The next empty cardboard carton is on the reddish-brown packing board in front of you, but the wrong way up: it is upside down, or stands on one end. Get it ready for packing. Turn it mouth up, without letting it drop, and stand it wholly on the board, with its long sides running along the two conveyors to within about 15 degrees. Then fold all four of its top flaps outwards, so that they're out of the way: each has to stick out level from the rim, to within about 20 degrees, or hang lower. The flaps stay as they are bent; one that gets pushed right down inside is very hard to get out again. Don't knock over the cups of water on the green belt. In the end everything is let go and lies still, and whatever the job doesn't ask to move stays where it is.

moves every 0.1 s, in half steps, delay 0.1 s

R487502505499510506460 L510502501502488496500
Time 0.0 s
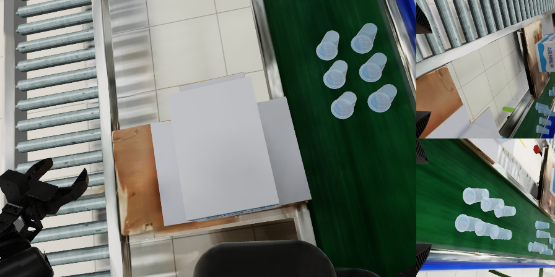C573 R593708289463559572589502545094e567687176 L373707299524558578595502469094e396688177

R473502507501522512460 L520506500507474493500
R446502514502534522460 L542508503512458485500
R432504519501544532460e473474457 L554508502513448477500
R420508515496544538460 L568508503514448467500
R419516509487546543460 L568508505512448461500
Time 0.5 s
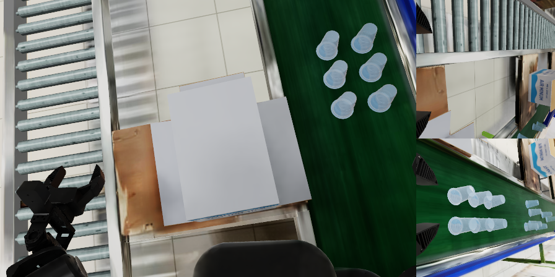C573 R585709293472553580596516522050e560687173 L378710298505552585600493498094e414696177

R408516512485542549463 L570512506507452452500e543484458
R404516516482540552477e503490490 L567524495502454446500e501466432
R402520515476534554491 L572534490495456437500e501474452
R402524517472530555500 L576544486487462430500e503484470
R403518524470524555500e500530538 L574540490481472430500
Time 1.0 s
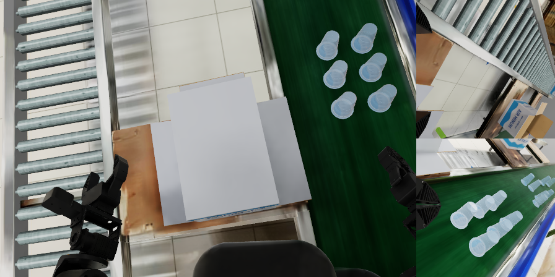C573 R561713297480556581580557480000e560685170 L396713299489549586578450538094e428695171

R407518522468520553500e510528539 L565534495479480435500
R409520520465514548500 L554524504478484441500e487516529
R407520520461510548500 L554524504474486441500e473512529
R411518523457508546500e528534571 L554526502468490442500
R413518523453506541500e536530576 L554524502466492444500
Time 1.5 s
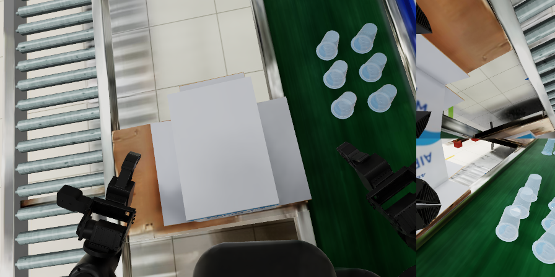C573 R541717301467567566546573450000e559693181 L410720298506567574537429560094e427697175

R416520517450502535500 L548520505463492448500e459514548
R417516519448502535500 L548520505459492447500e449510547
R421512520446504530500e501528605 L546522501455494451500
R425512520445504528500e541510607 L546518503455494453500
R434514515445500520500 L542514507454496457500e380478547
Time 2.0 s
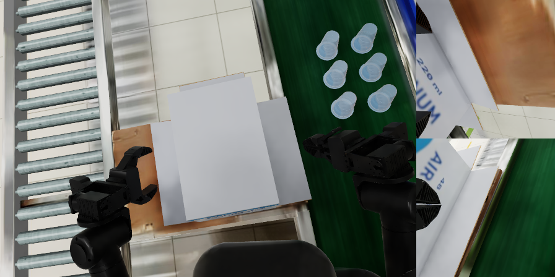C573 R519722305444577530519547414000e563701206 L424727297541579545496452588094e418701189

R440516514446500516500 L536518500450498462500e368464550
R455512509459498510500e554478596 L526518497461498474500
R471510507471498505500e535480570 L520512500474500483500
R485506504486500502500 L512506501487500491500e472488519
R496502504 Le481492506
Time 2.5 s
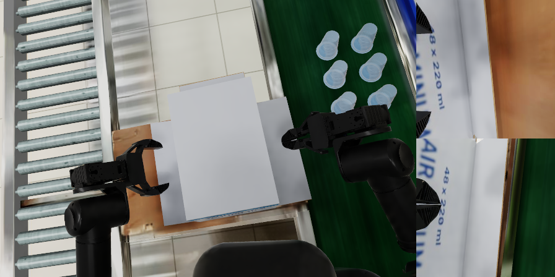C573 R508725307435576502515515402000e575698228 L431730297562576521485485598094e398696199

hold
hold
hold
R490500499502500500500 L508500501
R482500498 L518500502502500500500
R468500495504500500500e517490510 L532498505506500501500e478486498
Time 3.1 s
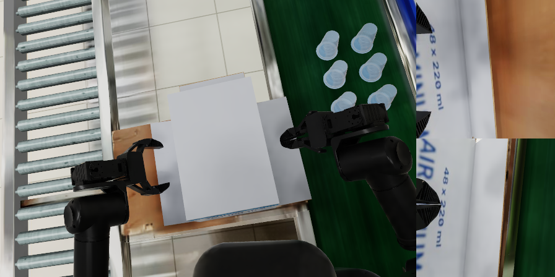C573 R507725308435576502514514402000e575697230 L432730297562576520485486598094e396695200

R458498493506498501500e523488513 L542498507e470482501
R465498490 L536502498502502502500
R467498492 L536498502
R470498497e512490517 L530496505e481490510
R470496497e522486522 L528496505e475486511
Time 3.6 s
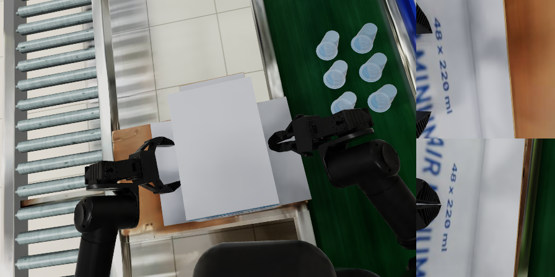C573 R498726306434575503515517402000e577696232 L441730298561576523484483597094e393694200

R478498496 L522498502
R477498493 L524498503
R483496492e509494509 L518496502
R483496490e510494505 L516494498e494496503
R483494486 L518494498e494496501
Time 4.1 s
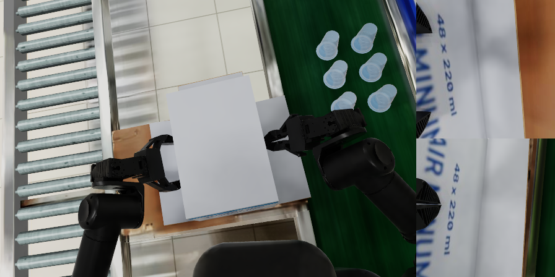C573 R496726308436576505513517402000e579694236 L443731299560577523484483597095e390692202

R483494486 L516494498
R483494486 L516494498
R481494486 L516494498
R481494486 L516494498
R483494486 L517494496
R481478486502496504500 L518478498504504496500
R479464486504496504500 L520462498506504497500
R477450485513494505500 L520448500514504498500
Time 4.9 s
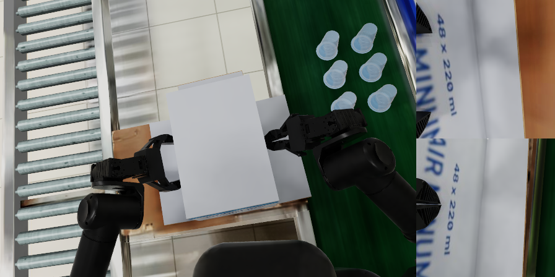C573 R496724308436577506512518402000e581693236 L443729300559577524483483597095e389691202

R478444483521494508500e531484493 L520444500524504501500e486488480
R478442480531494509500e539484476 L518442500534506502500e488486460
R481446476537492508500 L521438496538508502500
R479446476541492511500 L519442496542506503500
R480446478541492511500 L521442496544506503500
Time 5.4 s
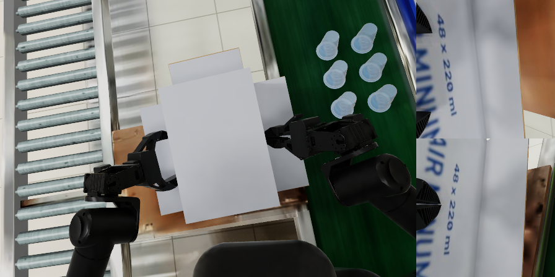C573 R496712309434570527511544411000e588690231 L442717302556571543485457589095e387688195

R481452476541492511500 L521448494544506503500
R480456478541492509500 L523450494544506503500
R482466476539494508500 L523460492542508503500
R480468478541494511500 L523462492542508503500
R481476476541492511500 L523472490542508503500
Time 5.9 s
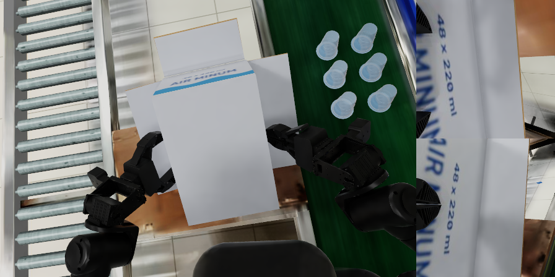C573 R496703310431552551508575435000e595686218 L442705305552552568490425565095e389685181

R481480476541492509500e510486447 L521478492542506503500
R481490476539492508500e503490452 L523486490540508502500
R480496478539494510500 L523490490540508502500
R482504478539494508500 L523496488542508505500
R480510478539494508500 L523504488542506505500
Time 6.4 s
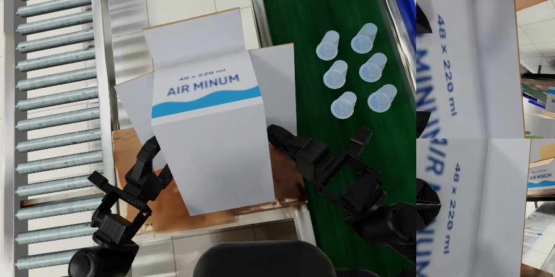C573 R496699310429524566504595470000e598682207 L442701306551524583496405531095e393683172

R480518480540494506500 L523514490538506504500
R480524482539494508500 L525520491538508504500
R480526482535494508500 L525524493538508504500
R480528484534494506500 L523526492534508504500e531528515
R479522486525494507500 L523522492524506501500
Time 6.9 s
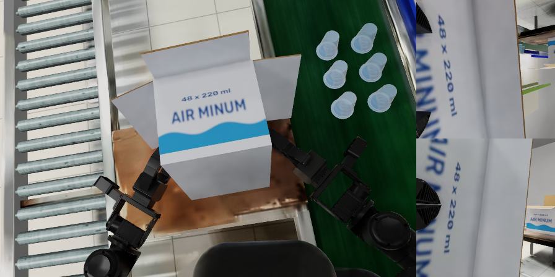C573 R496704309428496569501600507000e595684204 L442703306551495586502400493095e398686172

R479516486517494506500 L523518494516506500500
R479506486508494503500 L523510494508506499500
R480500484502494502500 L523504494502506500500
R480494484500494502500 L523498492
R480494484500494504500 L523498492
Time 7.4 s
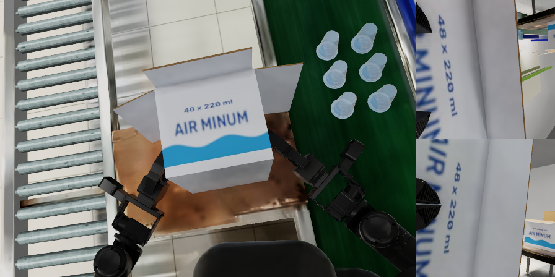C573 R496708309428488568499598517000e591687204 L442707306551487585503402483095e401689174

R480492484500494504500 L523498492
R480492484500494504500 L523498492
R480492484500494502500 L523498492
R480492484500494502500 L523498492
R480502482500494502500 L523506490
R480510480502494504500 L523516490
R480514480500494504500 L523522490
R480514482500494502500 L523520490
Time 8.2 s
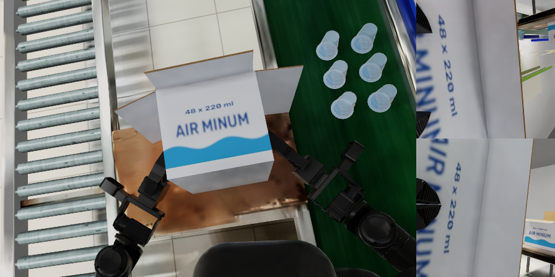C573 R496710309428487568499598518000e591688204 L442709306552487585504402483095e401689174

R480506482500494502500 L523512490
R480502484500494504500 L521508492
R490502485500494502500 L511506491
R502502486498494502500 L501506490
R517500490498494502500 L485504488
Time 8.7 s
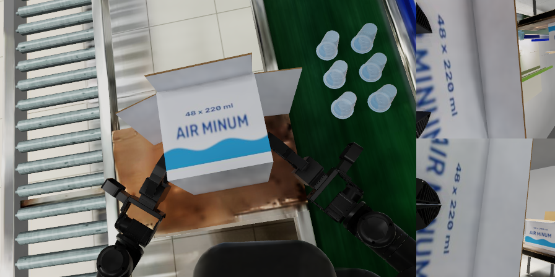C573 R496712308428486568498598518000e591688205 L442711305552486584503402482095e401689174

R530498497 L469502491
R524498503 L474504495
R508502499 L490504497
hold
hold
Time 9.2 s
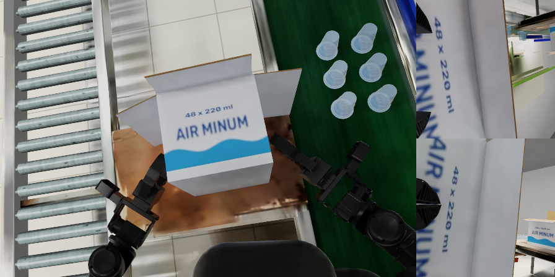C573 R500712308426486566497598517000e594685205 L438711304554487583502402483095e398687174

hold
R502502498486500498500 L498504500486500498500
R504502502474500495500 L496508502472500495500
R504494502458498493500 L496504500458500493500
R504494502444500494500 L494508499444500494500
R502490500441498492500 L496506498438502493500
R504490500439498491500 L494504497439502491500
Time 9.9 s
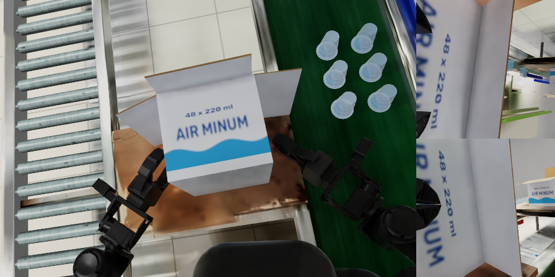C573 R501714308426516566503598479000e599681206 L437715304553516583497402521095e394684173

R504488504439500491500e500506520 L496504496439500491500
R501486508441500492500e485522531 L498502498438500493500
R499482510440500494500 L502496500441502492500
R499482510440500494500 L504496500441502492500
R493482509442500494500 L506496499439500491500e487526579
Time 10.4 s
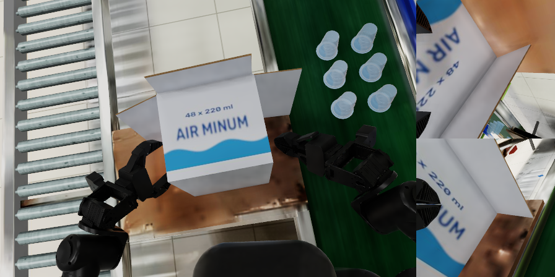C573 R503716307430557542511567427000e598682215 L435719302556557560490433573095e386682181

R489486507440500494500 L510492499439500491500e496532592
R489486509440500494500 L512488501443500490500
R491488509442500494500e444516607 L510490503445502492500
R491490509458500495500e457506582 L504494504458500495500
R491492509472500497500 L503492506472500497500
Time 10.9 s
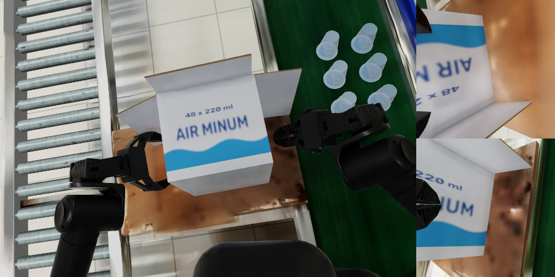C573 R502715307434575508513522403000e588688237 L437719299561575525487479597095e383686202

R496498504484500498500 L504496502486500496500
R496498504 L501496506
R498500498 L500500500
hold
hold
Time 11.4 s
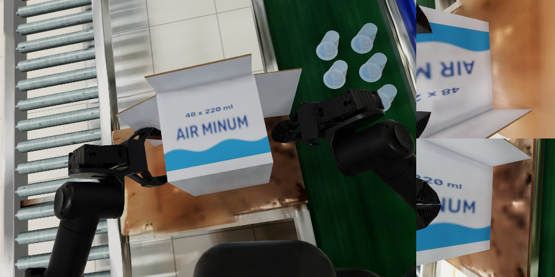C573 R501714309435576498513509401000e585688244 L437718300563576516486491599095e382686209

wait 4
R494498499 L506500501
R490498501 L510500501
R484500500502498500500 L516500502
R482500500 L518496504
R484500500 L518496504
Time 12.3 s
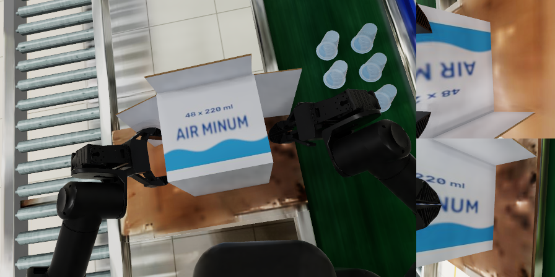C573 R499714308435576498514509401000e584688245 L439719300563576516486492599095e383687210

R486500500e500494514 L516496504
R486500500e500492514 L518498504
R486500498 L520498504
R482500498 L520496504
R480500498 L520496504
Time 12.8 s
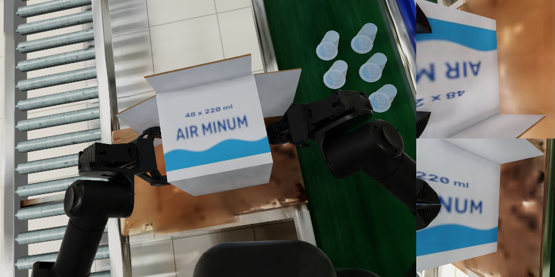C573 R496714308435576498513509401000e583688247 L442719300563576516485492599095e384687211

R483500494 L518496502
R483500490 L518494498
R483498488498494502500 L517494496
R483498488498494502500 L517494496
R483500486 L519494496
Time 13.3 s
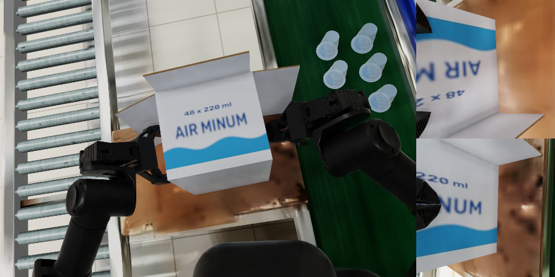C573 R496714310436577499512509401000e583687248 L442719301561577517484492598095e384688212

R483500486 L519494496
R483498486 L519494496
R483498486 L519494496
R483482486502496504500 L517478496504502498500
R483466486506496505500 L517462496506502499500
R484460484513494505500 L516456498516504500500
R484462482521492506500 L516460500524506501500
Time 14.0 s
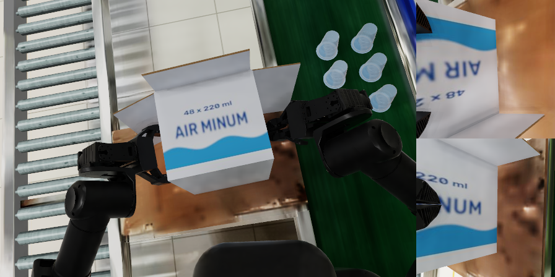C573 R496711310436577503511512401000e583687248 L442716302561577519483489598095e384687211

R484470476531494507500 L517466496532506501500
R485472474537494508500 L517468494540506504500
R485478472539492508500 L517474490542506505500
R485482472541492509500 L517476490542506503500
R485490472541494509500 L519482488542506503500
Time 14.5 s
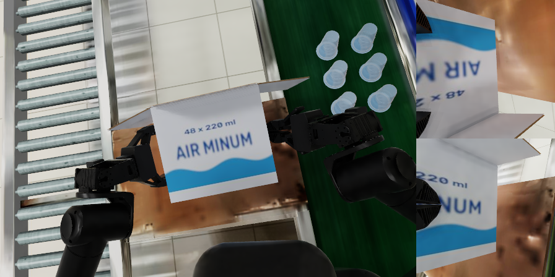C573 R496704310433570526511544411000e590687237 L442709303557570543486457589095e384687198

R485492472539494508500 L519488488542506503500e525496418
R485500470539494508500 L520494486542506503500e527492420
R485504472541494509500 L520498486542506503500
R485512470539494508500 L520508484540506504500
R485518470540494506500e515482437 L520512486540506504500
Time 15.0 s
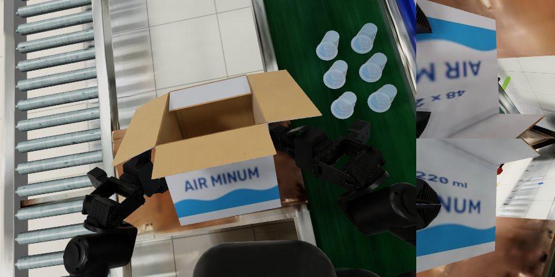C573 R496704309430551551508576435000e598683219 L442707304553551568490424565095e389684180

R487526472540494506500e508488445 L522520484538506502500
R485528472537494508500 L522524484538506502500
R487536474537494508500 L522530484540506504500
R487542474539494508500 L522534484540506504500
R487548474540494506500 L522542482538506504500
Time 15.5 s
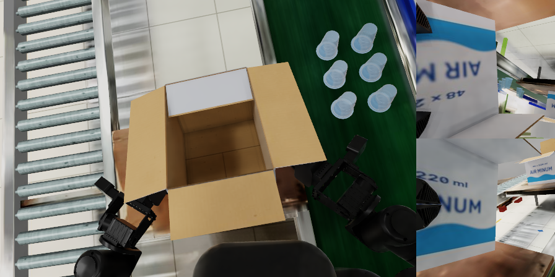C573 R496710307428524565504595469000e600680208 L442711304551524583496405530095e394683171

R485552474538496506500 L522546484538506504500
R486552476535496508500 L521546488536506504500
R484548478533494508500 L521544490534506504500
R486536482526494505500 L521536490524506503500
R484526484518496504500e468524495 L521528492516506502500
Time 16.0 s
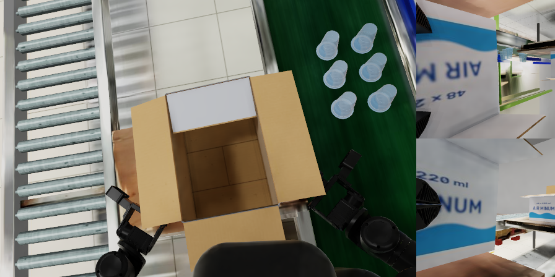C573 R496722305428498569500600503000e594685205 L442721302552498586501400497095e399687172

R483510486508496503500e479516494 L519512496508504499500
R485500488 L519504496
R485494488 L521498496
R483494486500494504500 L521498496
R483494486500494504500 L521498496
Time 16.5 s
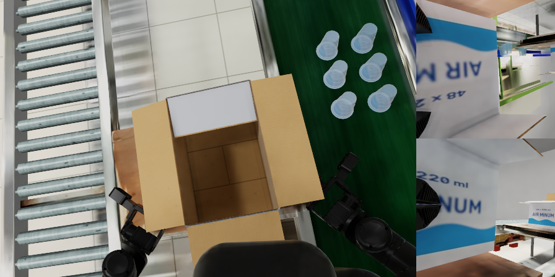C573 R496725305428494569500600508000e591688205 L442724301552494585502400492095e400689174

R485494486 L521498494
R485494488 L521496494
R485494488 L521496494
R485502486502496502500 L521506494502506500500
R486512484 L521514494502506500500
R484514482500498502500 L521518496500506500500
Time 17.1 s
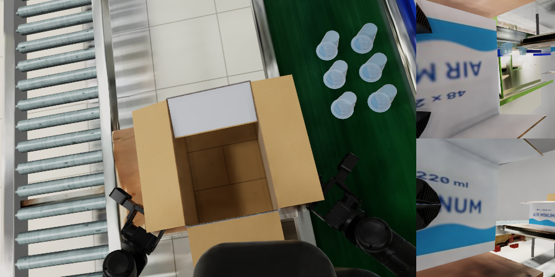C573 R496726304428494569500600509000e590688205 L442725301552493585502400491095e401689174

R484512484 L519514496500506498500
R484506484 L519510496500506498500
R486504484 L521508496
R495502487 L509504495
R505502489 L499502492
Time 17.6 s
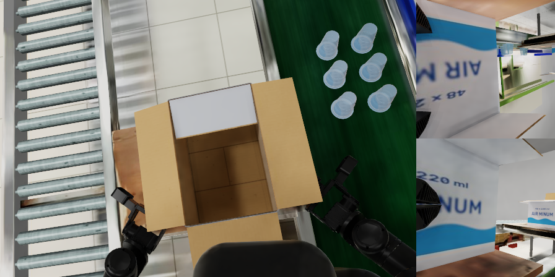C573 R496728304428493569499600509000e589689205 L442728301553493585501400491095e400690176

R521502492 L483502490
R534502500 L467500492
R526502503 L474502497
R510502499 L492502499
R500502496
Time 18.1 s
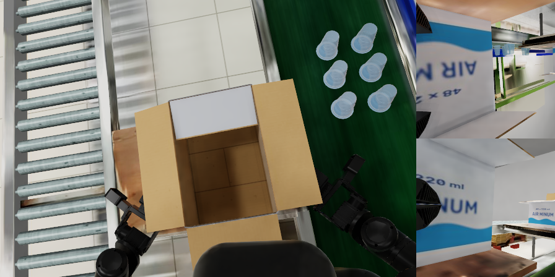C573 R500728303427493568499600509000e592687205 L438727300554493584501400491095e397688176

R500502496
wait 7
R528498503 L484500496
R553496508502500498500 L467498492
R591480518511494491500 L441498490
R610468522515488488500 L427496488
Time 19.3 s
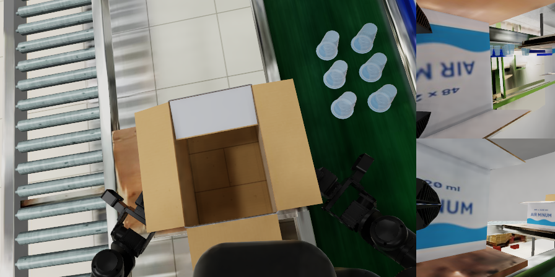C573 R508727303426492567499599511000e597683206 L434727299555492583500400491095e394686176

R608460528518488484500 L417496485
R586456521518488482500e548440521 L413496483
R550432518522482478500e542440519 L417496485
R522408517529480477500 L423496486e479482504
R502386518535476476500 L443498490e488490503
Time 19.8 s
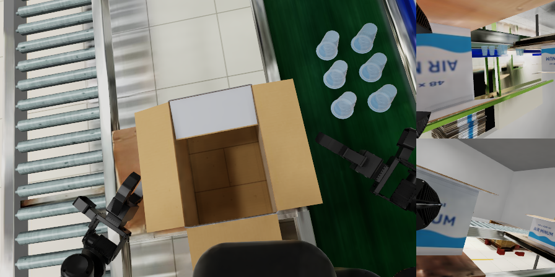C573 R528714308416494554512595529000e611666213 L415726295555492583500400491095e386680177

R496380516535474472500 L456500493
R483404512531480475500 L478498498
R467436504524486481500 L492498501
R432472497518494478500
R402482497523498474500
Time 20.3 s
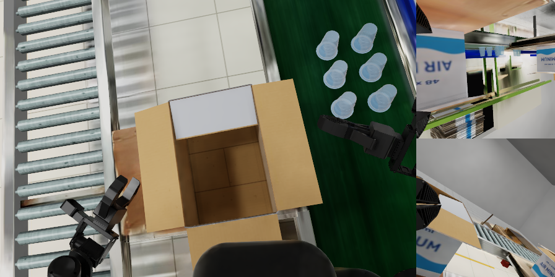C573 R525693311408501539523582553000e618650221 L408726293555493583501400491095e384678177

R373482488525500477500e470578501
R362484489525500477500e455600507
R359486485523506472500
R363490483522512468500
R366500471516522464500
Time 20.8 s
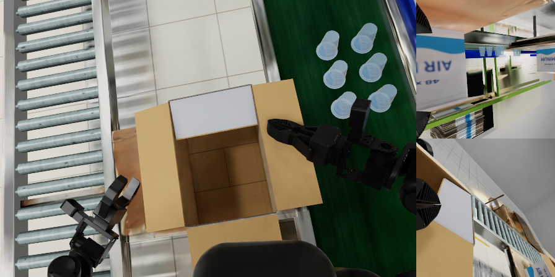C573 R494694310414521546549556566000e607670224 L408726293555493583501400491095e384678177

R371510470513534457500
R387520468506532460500e350620530
R402528473502528464500e338600525
R425560488496528467500
R442592500490530465500
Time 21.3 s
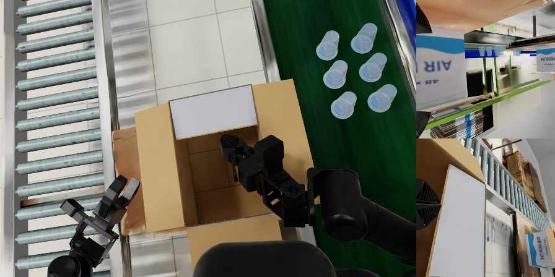C573 R469702306444546569583527549000e578696231 L408726293555493584501400491095e384678177

R459586504488522477500
R471560507491512491500
R493532509496506498500
R496508502
hold
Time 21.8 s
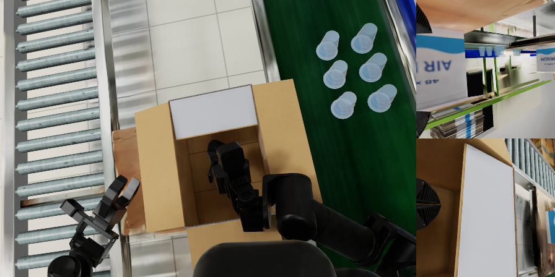C573 R462718307462557573592517535000e559702231 L408726293555493584501400491095e384678177

hold
hold
R496500518
R494502538
R495494546
R495486542
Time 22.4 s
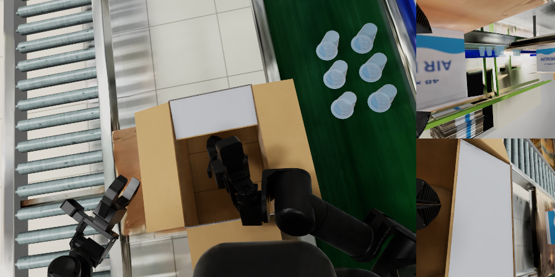C573 R461718311461557572592517535000e559701234 L408726293555493584501400491095e384678177

R495464532e491490543
R495446524e493488548
R498426518506498501500
R497412512510496505500
R496408516511498509500
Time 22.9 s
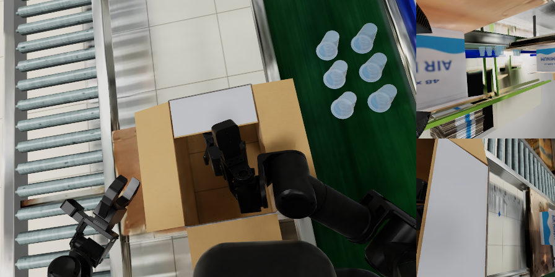C573 R461707316460556572591517537000e556699243 L408726293555493584501400491095e384678177

R498414520509498509500
R497426532509498507500e503480547
R495434542511496507500e509476551
R497450548510494505500
R496458552508494505500
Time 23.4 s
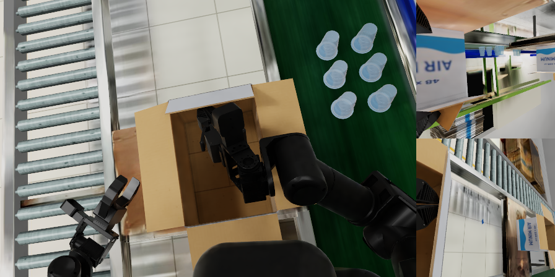C573 R459689323454548575589520542000e556695252 L408726293555493584501400491095e384678177

R497466564506496503500
R494476572504496500500e508464555
R494490574504496500500e512464552
R494504572502494500500
R493520564
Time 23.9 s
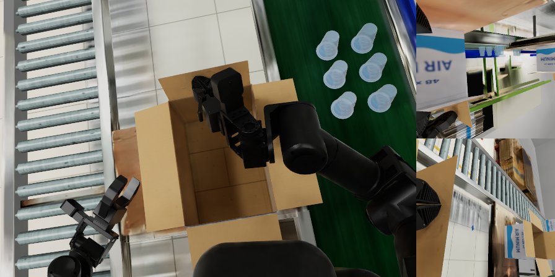C573 R457684337449544574586521547000e558689262 L408726293555493584501400491095e384678177

R497524562500496498500
R494536554
R496548552498498498500
R496560536496498496500e503488512
R497560526496498496500e505492509
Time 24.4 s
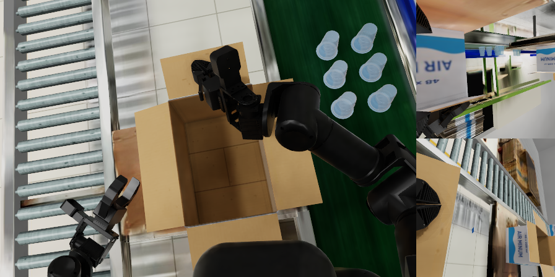C573 R456693352446545571584521550000e558685267 L408726293555493584501400491095e384678177

R500554516
R501546512498498498500
R499526506
R502512502
hold
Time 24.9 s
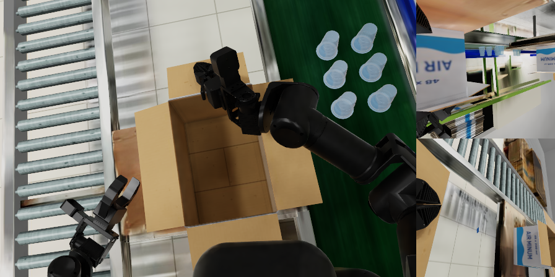C573 R455703355446547570583520551000e558684268 L408726293555493584501400491095e384678177

hold
R509476495502498504540
R517452490501498506540
R533434490503496510540
R544430487503496512540
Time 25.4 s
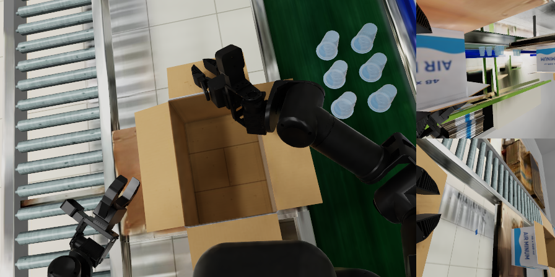C573 R458697354443545569582522553031e563684267 L408726293555493584501400491095e384678177

R578452486500492516540
R598472485500488522540
R628488490497490524533e610494428
R630488484495488528521e603488419
R638488487495488528510
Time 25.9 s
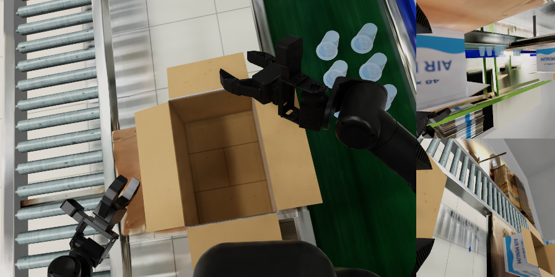C573 R477688350431535563572535560084e582682258 L408726293555493584501400491095e384678177

R638490487497488526500
R634492488497488526500
R632498490493490523500
R603500495494494517500e533480459
R575500498497496512500e515494473
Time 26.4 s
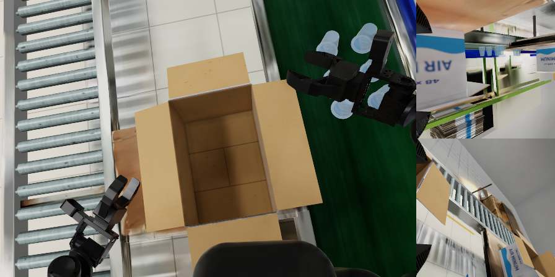C573 R509685345416517551552554567095e604672241 L408726293555493584501400491095e384678177

R534500500499498506500
R514502504
hold
hold
hold
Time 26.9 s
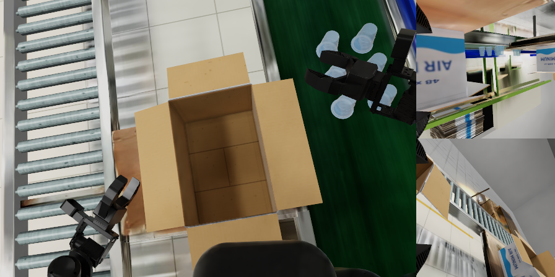C573 R518685345414514549548557567095e606671237 L408726293555493584501400491095e384678177

hold
hold
hold
hold
hold
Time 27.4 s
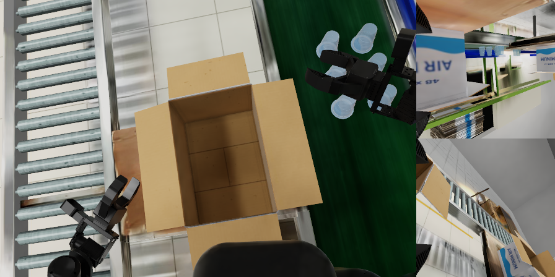C573 R518685345414514549548557567095e606671237 L408726293555493584501400491095e384678177

hold
hold
hold
hold
hold
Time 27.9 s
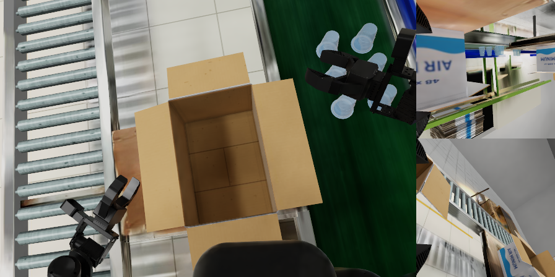C573 R518685345414514549548557567095e606671237 L408726293555493584501400491095e384678177

hold
hold
hold
done
